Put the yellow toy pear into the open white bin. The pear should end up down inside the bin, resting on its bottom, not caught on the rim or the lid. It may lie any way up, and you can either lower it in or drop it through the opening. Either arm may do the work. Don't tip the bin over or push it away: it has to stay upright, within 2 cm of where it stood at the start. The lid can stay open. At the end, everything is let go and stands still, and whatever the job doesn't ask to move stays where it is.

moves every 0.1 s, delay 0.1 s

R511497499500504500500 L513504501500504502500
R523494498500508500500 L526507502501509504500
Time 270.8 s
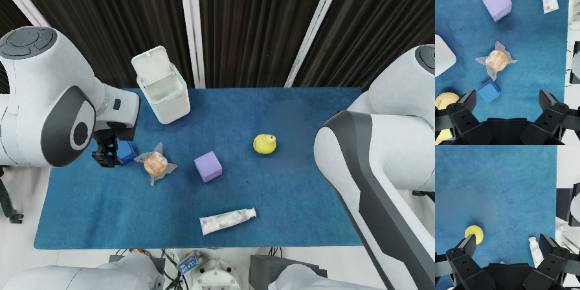C568 R568643300501600499493499400085e560558183 L444644309500600499494499400085e436558191

R535491495500512500500 L539511503501514506500
R542489492500515500500 L548516504501516508500
R542489489499515499500 L546519504500516508500
R543489486499516499500 L546522504500515508500
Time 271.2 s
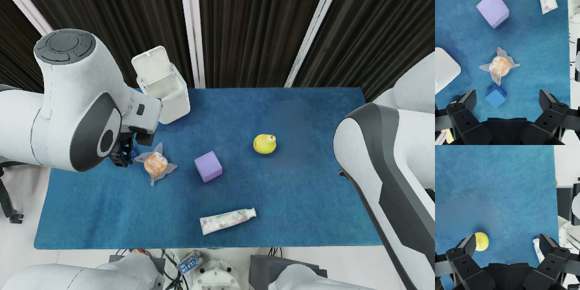C568 R576641301499600500482500402085e559558183 L454645309494600502481501402085e436558192

R543489483499516498500 L545523505500515508500
R543489482499516498500 L544522506501514508500
R541490480498515498500 L545522507502515508500
R539491479498515498500 L545520508502515509500
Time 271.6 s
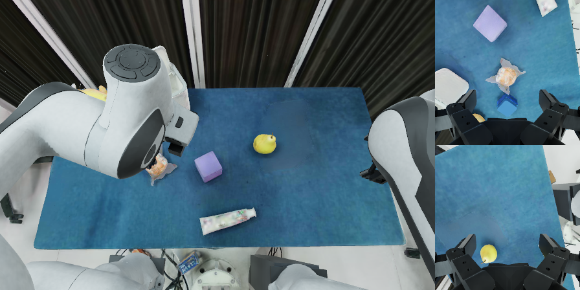C568 R589639298498600501467500406085e556558183 L467650310488599505465501406085e437555197

R536493479498514498500 L545519508502515509500
R532494479498513498500 L547519509502515508500
R529496479498512498500 L549519510503515508500
R526496480498511498500 L548519510503515508500
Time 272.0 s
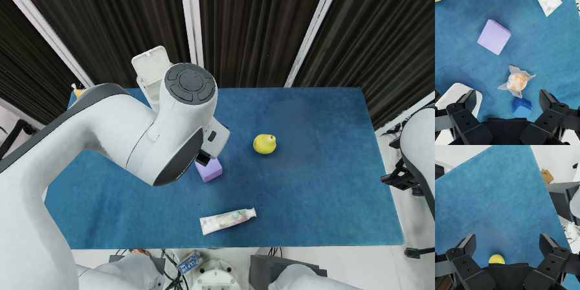C568 R599637294498600501455500411085e554558183 L480654311482598512450501413085e439553203

R523497481498509498500 L549520509503515507500
R520498482498508499500 L550521509503515507500
R517498483498507499500 L549521509503515506500
R512498487498506499500 L550522509503515506500
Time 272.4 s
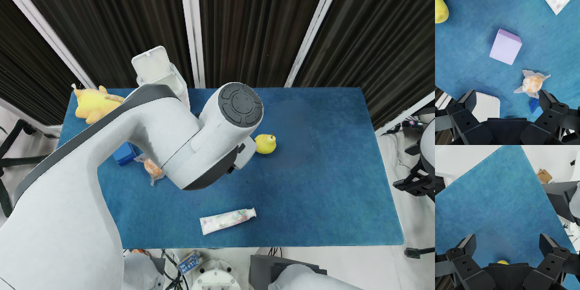C568 R606636290498600501447500415085e553559183 L493658313477595520436501423085e443551211

R507498490498504498500 L551522508503515506500
R504498492498502498500 L550522508504514506500
R503498492498501498500 L551523508504514505500
R503498492498501498500 L552524508504515504500
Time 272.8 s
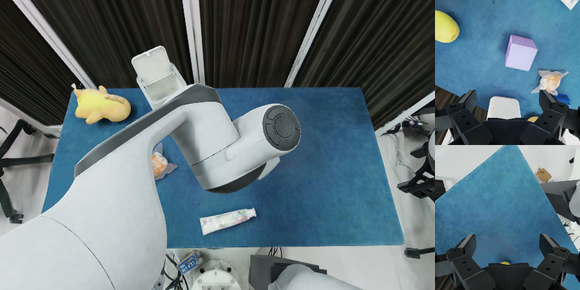C568 R607636289498600501445500417085e552559183 L506662315475592529424500435085e448550220

R503498492498501498500 L550524509503515504500
R502499494 L550525509504515503500
R501499496 L551526510504515503500
R500500498 L550527509504514503500
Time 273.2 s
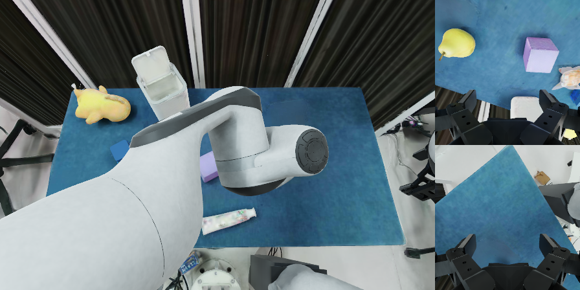C568 R608636288500600500444499417085e552559182 L519666317476589540414500448085e452551231

L551528509504514502500
L551529509504514502500
R499502501 L548528508503513502500
R499502501 L542527508503511502500
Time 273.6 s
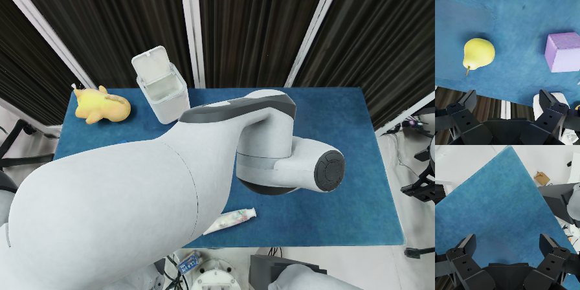C568 R608636287500600499444499417085e552559182 L531671320480585548408500461085e456553242

R499502501 L534525508502509501500
R499502501 L527522509502507502500
R499502501 L521519508502506502500
R499502501 L516515507502504502500
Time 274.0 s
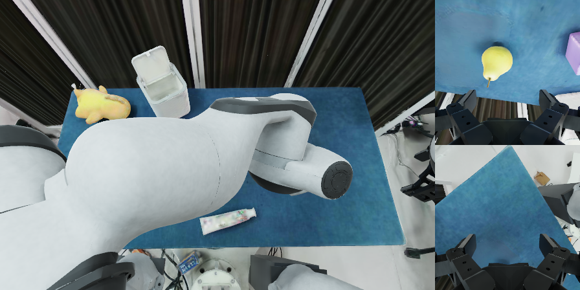C568 R608636287500600499444499417085e552559182 L542677322486583553404500473085e461557253

R499502501 L512514507502503501500
L509513507503502501500
L508514507503502501500
L508515507502503501500
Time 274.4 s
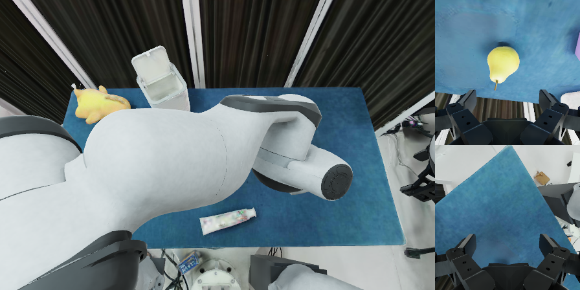C568 R608636287500600499444499417085e552559182 L544679324487582556403500478085e462558256

L508515506502503501500
L508514506
L508512504
L507510503
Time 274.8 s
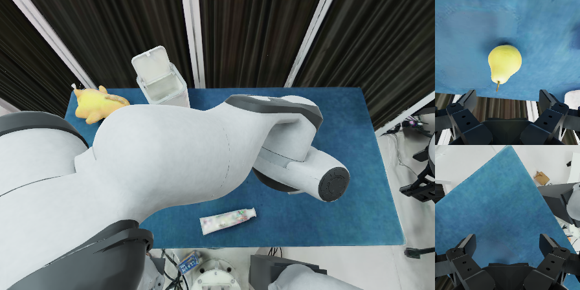C568 R608636287500600499444499417085e552559182 L545681325488581557402499480085e463559258

L506509502
L506508502
L505508502
L505508501
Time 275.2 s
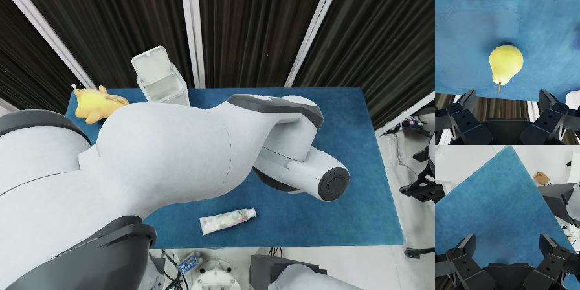C568 R608636287500600499444499417085e552559182 L546682326488581558402500481085e464560259

L503506501
L501503501
hold
L499498501
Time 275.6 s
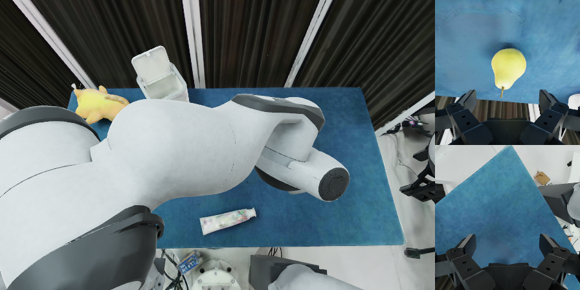C568 R608636287500600499444499417085e552559182 L547684326489581557402500481085e465561261

L499497500
L499497499
L499498499
L499498499
L499498499
L498498499
L498498500
L498498500
L497512505
L495525510
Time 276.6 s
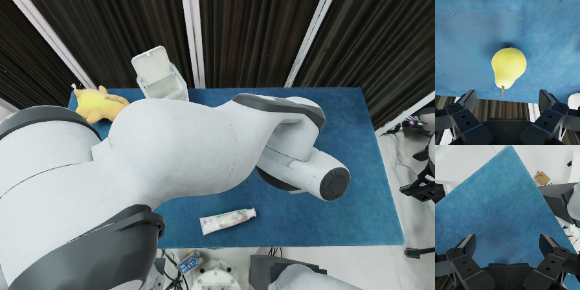C568 R608636287500600499444499417085e552559182 L547684326488581558402500480085e465562261

L494540514
L495551514
L499549511496500500500
L504546511496501499500
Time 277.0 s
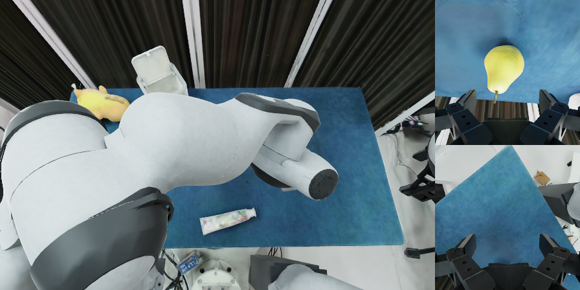C568 R608636287500600499444499417085e552559182 L544689330487579560402499480085e466564264

L507539511497501498500
L508533510497501498500
L508529508497501498500
L508522506497501498500
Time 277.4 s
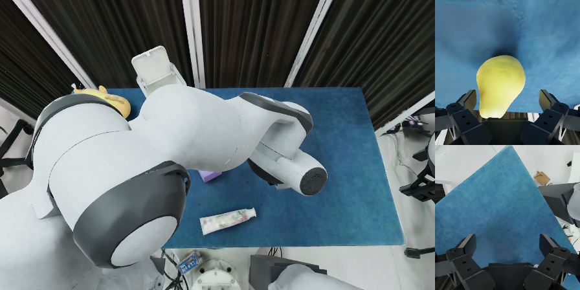C568 R608636287500600499444499417085e552559182 L542701333486579559402498480085e470570272

L508519505498501497500
L507518504498501497500
L506517503498501498500
L506518503497501498500
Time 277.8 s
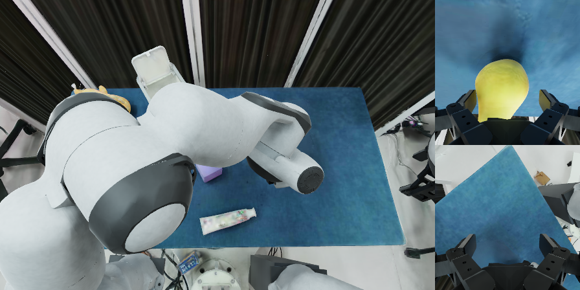C568 R608636287500600499444499417085e552559182 L543705335487579559402498480085e471572274

L506518503497501498500
L506519504497501498500
L506517503497501498500
L506514502497501498500
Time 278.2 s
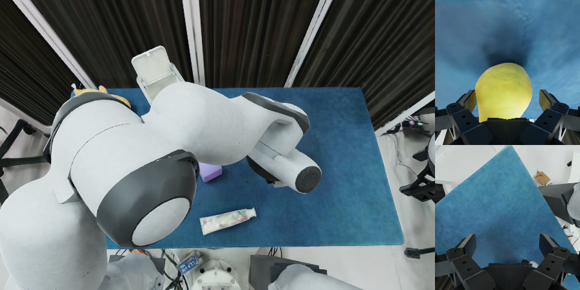C568 R608636287500600499444499417085e552559182 L542707336486579559402498480085e472574276

L507511501498501498500
L507509500498501498500
L507509500498501498500
L506509500498501498500
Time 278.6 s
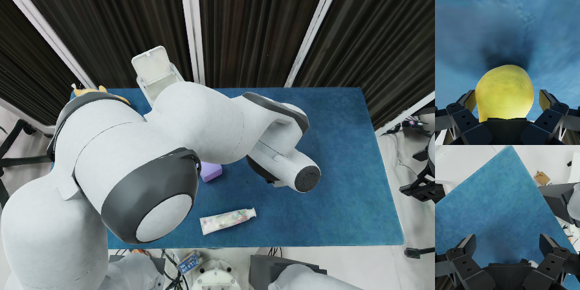C568 R608636287500600499444499417085e552559182 L543708336487580559402498480085e472575277

L505508500
L503506501
L502504500
hold
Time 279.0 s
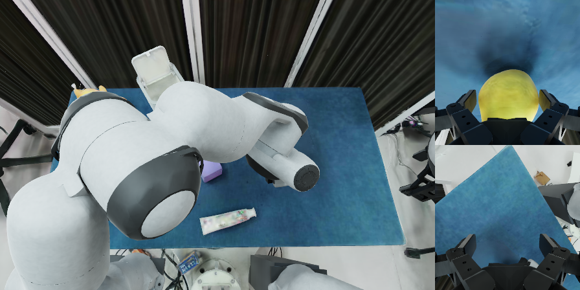C568 R608636287500600499444499417085e552559182 L544710336488581558402499481085e473576277

hold
L500498500
L500497500
L499498500
L499498500
L499498499
L499498499
L499498499
L499498500
L499498500500500500460
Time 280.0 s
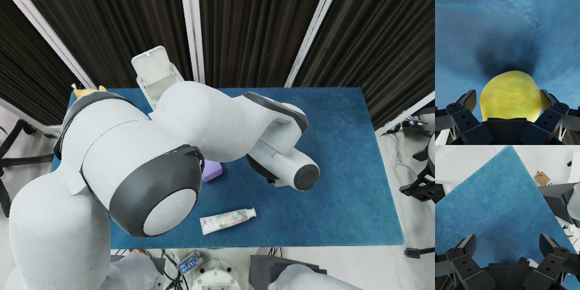C568 R608636287500600499444499417085e552559182 L544711336488581558402500481085e473576278

L499498500500500500460
L499498500500500500460
L499498499500500500460
L498499499500500500460
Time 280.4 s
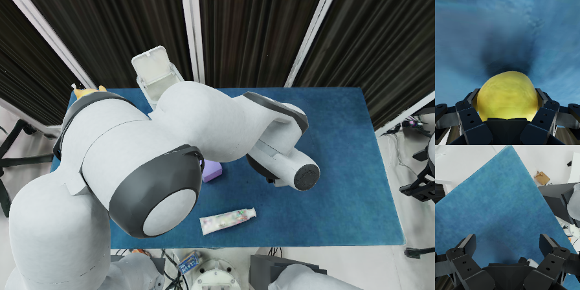C568 R608636287500600499444499417085e552559182 L544711336488581558402500481071e473576278

L498499499500500500460
L498499499500500500460
L498499499
L498499499
L498500499
L498500499
L498488499
L498477500
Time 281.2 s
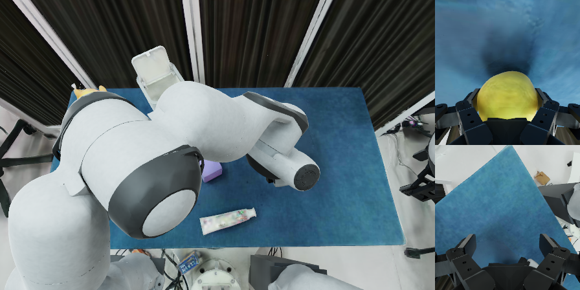C568 R608636287500600499444499417085e552559182 L544711336489581558402500481071e473576278

L494458502
L489444502498499500490
L479433505493497500490
L470428509490495500490
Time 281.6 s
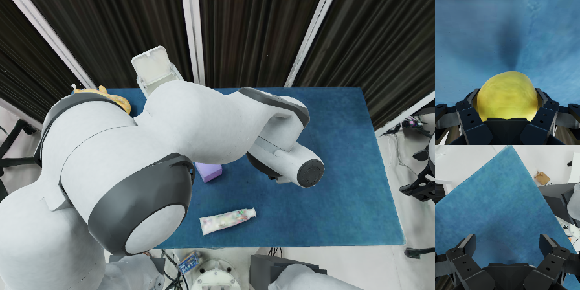C568 R608636287500600499444499417085e552559182 L544703337489580559402501480071e471572274

L458431514487495499490
L451437518487494498490
L443449520486494497490
L440458520486494497490
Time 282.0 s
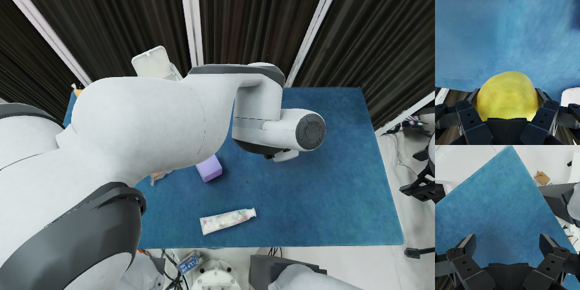C568 R608636287500600499444499417085e552559182 L533678343487587548404501472071e459559261

L446470517487495497490
L453479515488497497490
L461485512489497497490
L475492506492499497490
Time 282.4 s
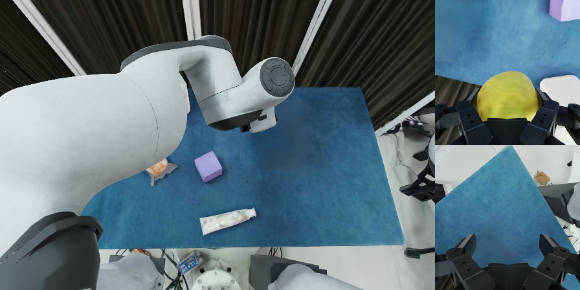C568 R608636287500600499444499417085e552559182 L515667351487592536406500465071e452554252

L474494507492499497490
L471494509491498497490
L464492513490498497490
L469493511492498498490
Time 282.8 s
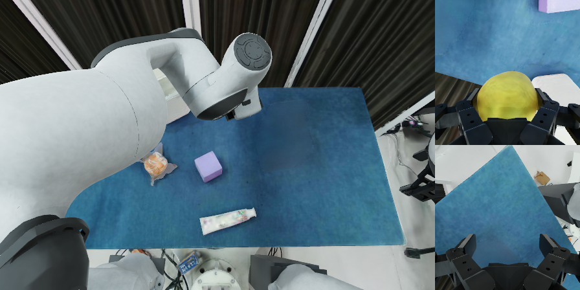C568 R608636287500600499444499417085e552559182 L507665354489594531407501463071e450553250

L468493512491498498490
L469493512490498498490
L466492515489498497490
L474493514491499497490
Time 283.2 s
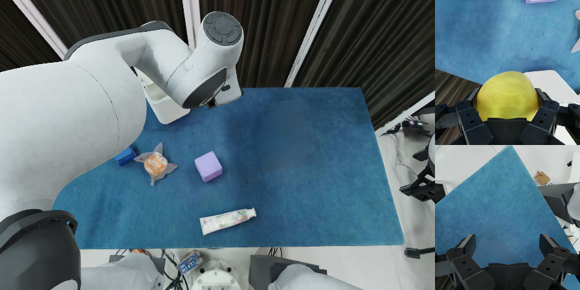C568 R608636287500600499444499417085e552559182 L496663358490596525409501459071e448553250

L473493516491498496490
L472495516490498496490
L469496518489498495490
L477498516490499496490
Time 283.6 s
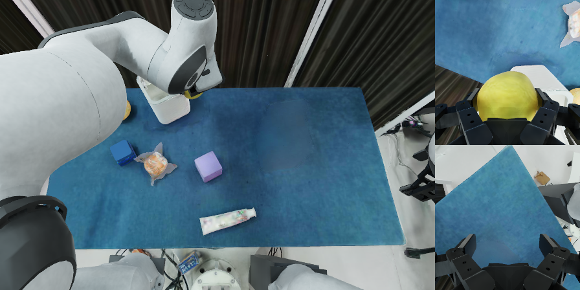C568 R608636287500600499444499417085e552559182 L484660362491598519411500455071e446553250

L476500519490499495490
L476503520489499494490
L475504522489499493490
L483505519491500494490
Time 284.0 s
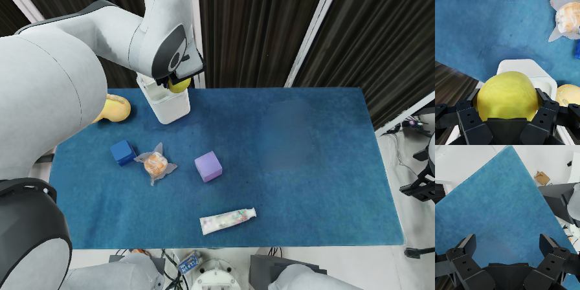C568 R608636287500600499444499417085e552559182 L472658366492599512413499450071e443553252

L486506518491500494490
L491506516491500494490
L492505515491501494490
L493504515492501494490
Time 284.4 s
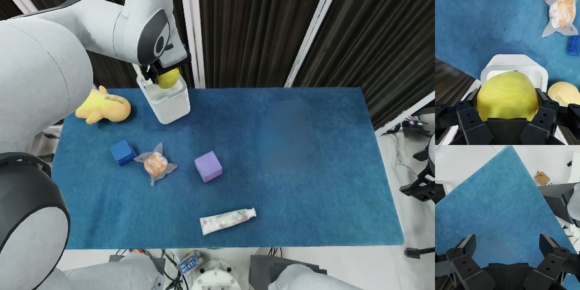C568 R608636287500600499444499417085e552559182 L464658370494600507415498448071e441555256

L496504512493501494490
L498504511494502494490
L500505509495502495490
L500504509495503495490
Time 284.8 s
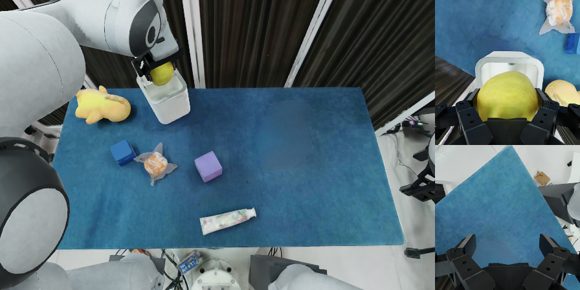C568 R608636287500600499444499417085e552559182 L460658373496600504416498447071e440556259

L500504509496503496490
L499504509496503496490
L499504509496502496490
L501505508495502496490
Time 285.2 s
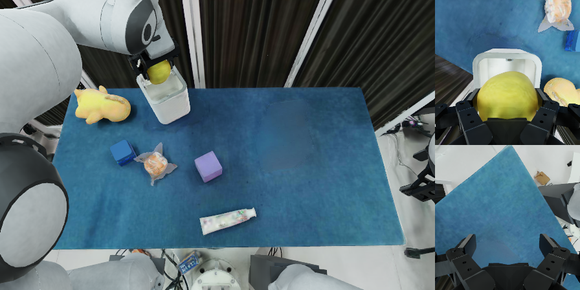C568 R608636287500600499444499417085e552559182 L458658374496600504415499447071e439556260

L504505507495503496490
L506505506496503496490
L507505506496503496490
L507505505496503496490
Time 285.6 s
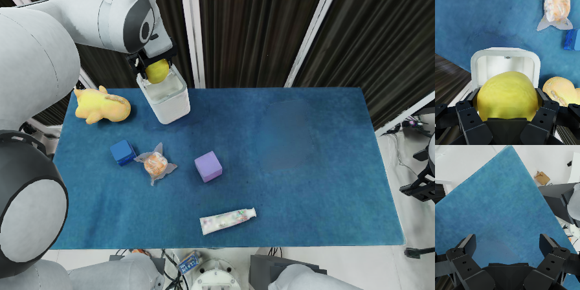C568 R608636287500600499444499417085e552559182 L456658374496600503416498446071e439556260

L507505505496503496490
L506504506497502496490
L505503505498501497490
L503501503
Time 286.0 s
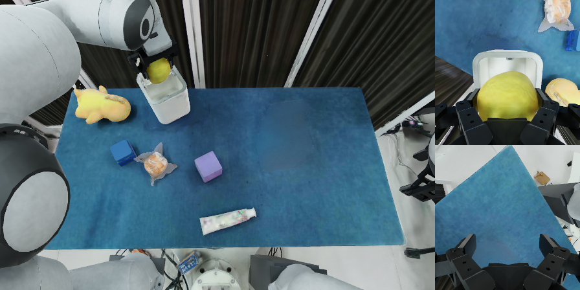C568 R608636287500600499444499417085e552559182 L457659375499600501415499448071e439557262

L502500501
L501498499
L501497498
L500498497
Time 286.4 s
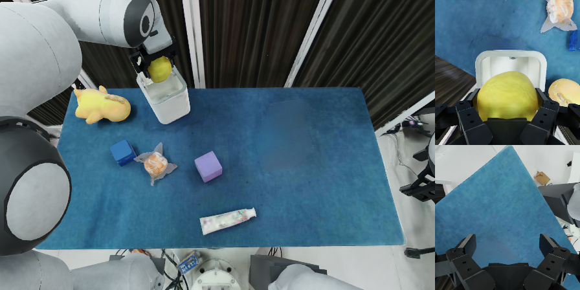C568 R608636287500600499444499417085e552559182 L458660376500600500415500448071e438558264

L499498497
L499499497
L499499497
L499499497
L499499497
L499499497
L497508496500501500490
L495518494
L495530495
L496536498
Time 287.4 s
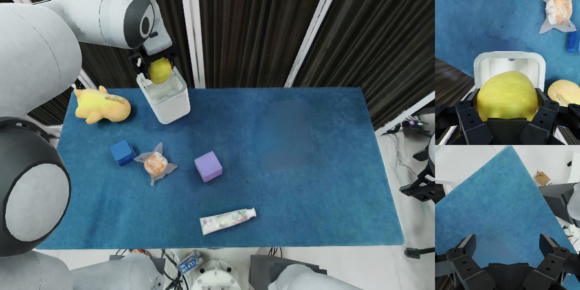C568 R608636287500600499444499417085e552559182 L458661375500600499414499448071e438558264

L498532502
L499531505
L498528507
L498526508
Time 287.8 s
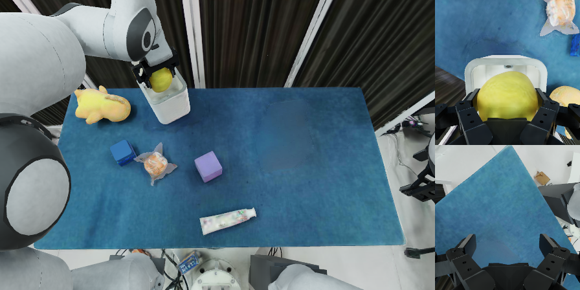C568 R608636287500600499444499417085e552559182 L457668373501600498414500448071e437558265

L497524508
L497520508502502502490
L497518508502502502490
L497517509502502502490
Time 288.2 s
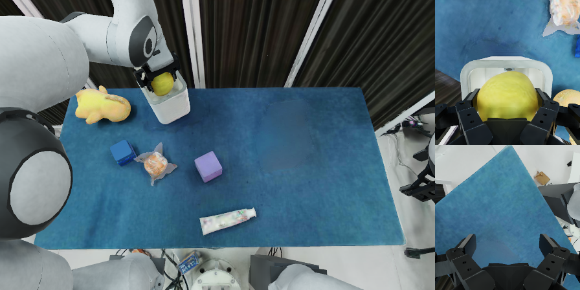C568 R608636287500600499444499417085e552559182 L458673373502600498414500448071e437560267

L497517509503502502490
L496519509503502502490
L496519508503502502490
L496517507502501503490
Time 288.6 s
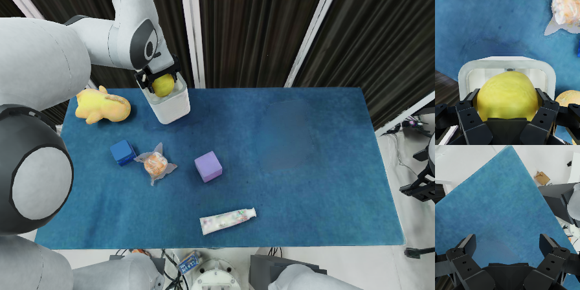C568 R608636287500600499444499417085e552559182 L458675373502600498414501448071e437560268

L496514507502501503490
L497511508502501503490
L498509508503501502490
L498509509503501502490
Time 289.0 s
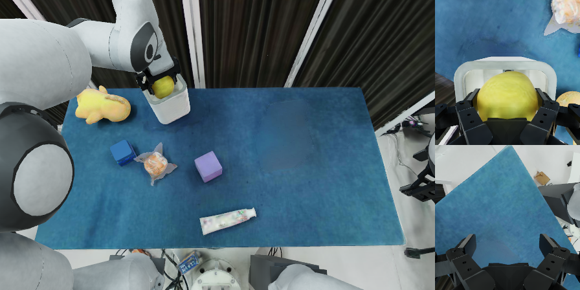C568 R608636287500600499444499417085e552559182 L457677373502600498414500449071e436561269

L498509508503501502490
L498509506
L500507504
L501504502
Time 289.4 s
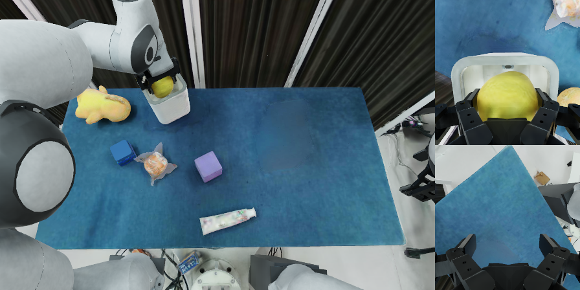C568 R608636287500600499444499417085e552559182 L457678374501600500414501450071e436561270

hold
L501498501
L500497501
L499497501
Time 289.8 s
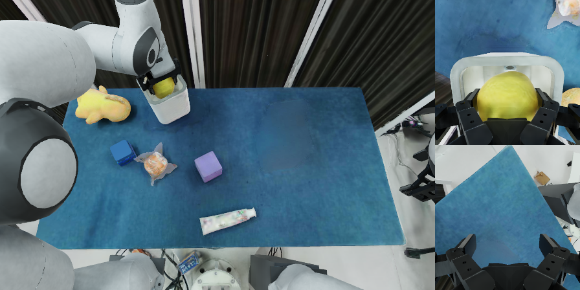C568 R608636287500600499444499417085e552559182 L457680375500600500414500450071e437562271

L499497501
L499497501
L499497500
L500497500
L500498500
L500498499
hold
L500499498499500500515
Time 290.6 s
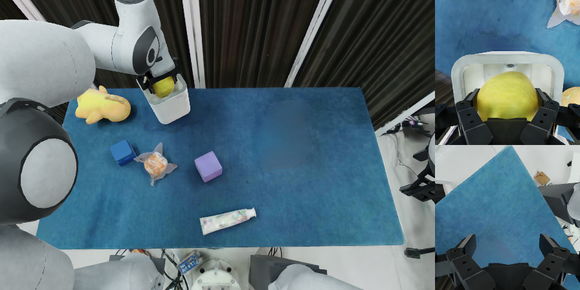C568 R608636287500600499444499417085e552559182 L457679375500600501414501449071e437562271

L500499498499500500515
L500500498499500500515
L500500498499500500509
hold
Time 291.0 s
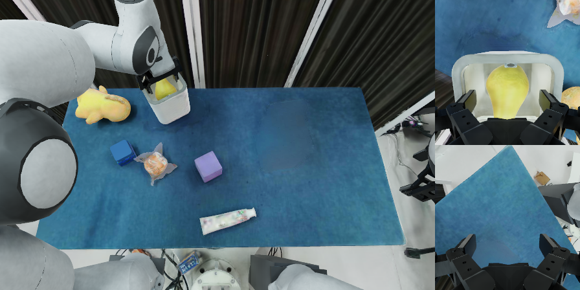C568 R608636287500600499444499417085e552559182 L457679375500600501414501449085e437562271

hold
hold
hold
hold
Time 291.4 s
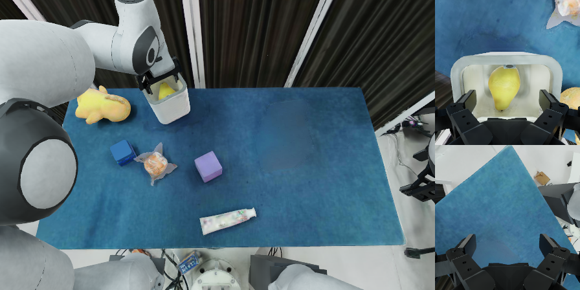C568 R608636287500600499444499417085e552559182 L457679375500600500414500449085e437562271

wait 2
L500488500
L500477500
L501461500
L502450500
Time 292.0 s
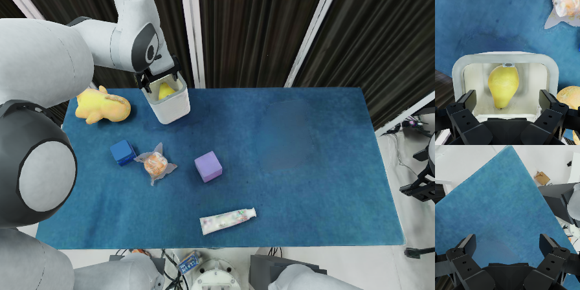C568 R608636287500600499444499417085e552559182 L456676375499600500414499449085e437561269

L503444499
L504443499
L504449499
L504456499500502497500
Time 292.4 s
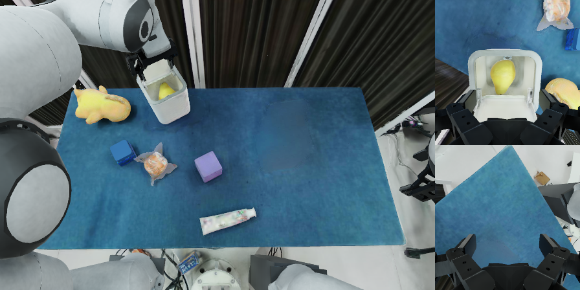C568 R608636287500600499444499417085e552559182 L456659375498600500415498448085e438557263

L504474499499502497500
L504489500499503497500
L505500500499503497500
L505505501499503497500
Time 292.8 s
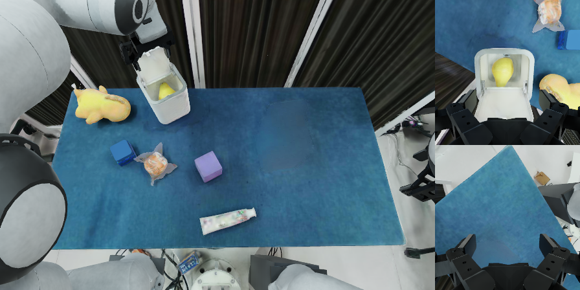C568 R608636287500600499444499417085e552559182 L456649375497600501415498448085e439556259

L505506501499502497500
L505506501499502497500
L504505501499502497500
L503505501
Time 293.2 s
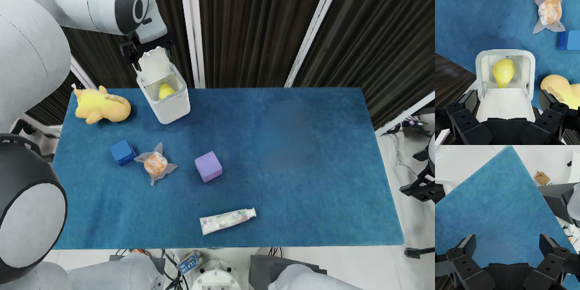C568 R608636287500600499444499417085e552559182 L456649374498600500414499449085e439556259

L501503502
L500501502
L499500503
L499499503
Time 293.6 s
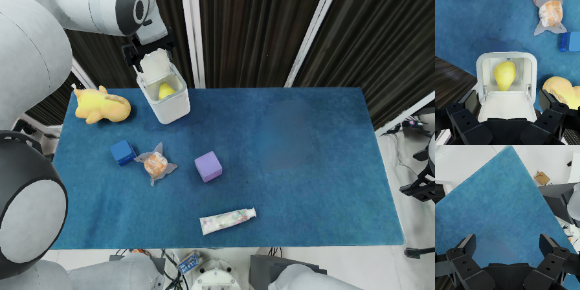C568 R608636287500600499444499417085e552559182 L457651374500600499414499450085e439556260

L499499503
L500499503
L501499502
hold
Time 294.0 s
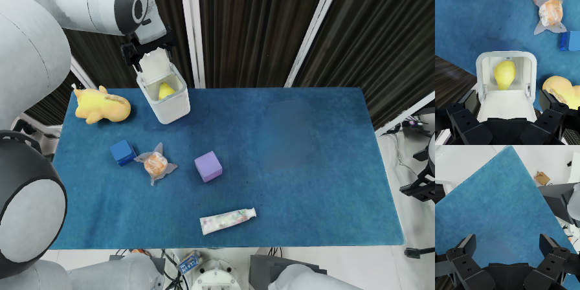C568 R608636287500600499444499417085e552559182 L457650374500600499414499450085e439556260

hold
hold
hold
hold
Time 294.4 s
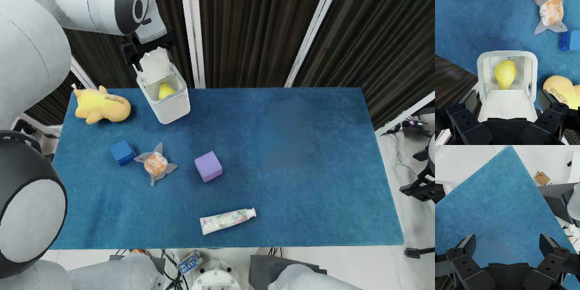C568 R608636287500600499444499417085e552559182 L457650375500600500414500450085e439556260

hold
hold
hold
hold
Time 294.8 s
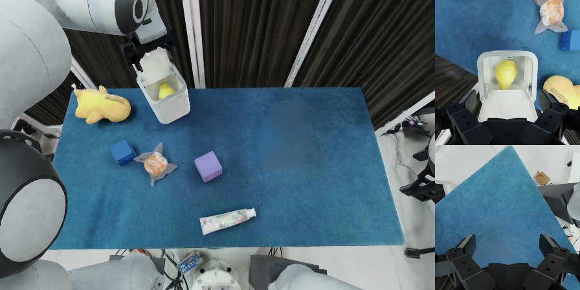C568 R608636287500600499444499417085e552559182 L457650375500600500414500450085e439556260

hold
hold
hold
hold
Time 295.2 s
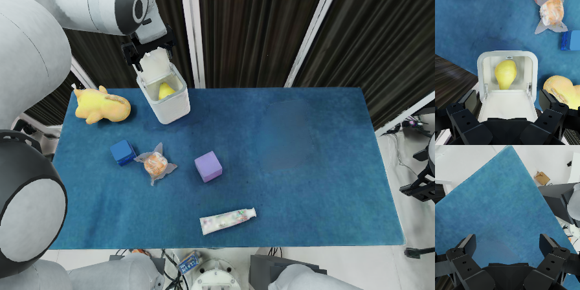C568 R608636287500600499444499417085e552559182 L457650375500600500414500450085e439556260

hold
hold
done
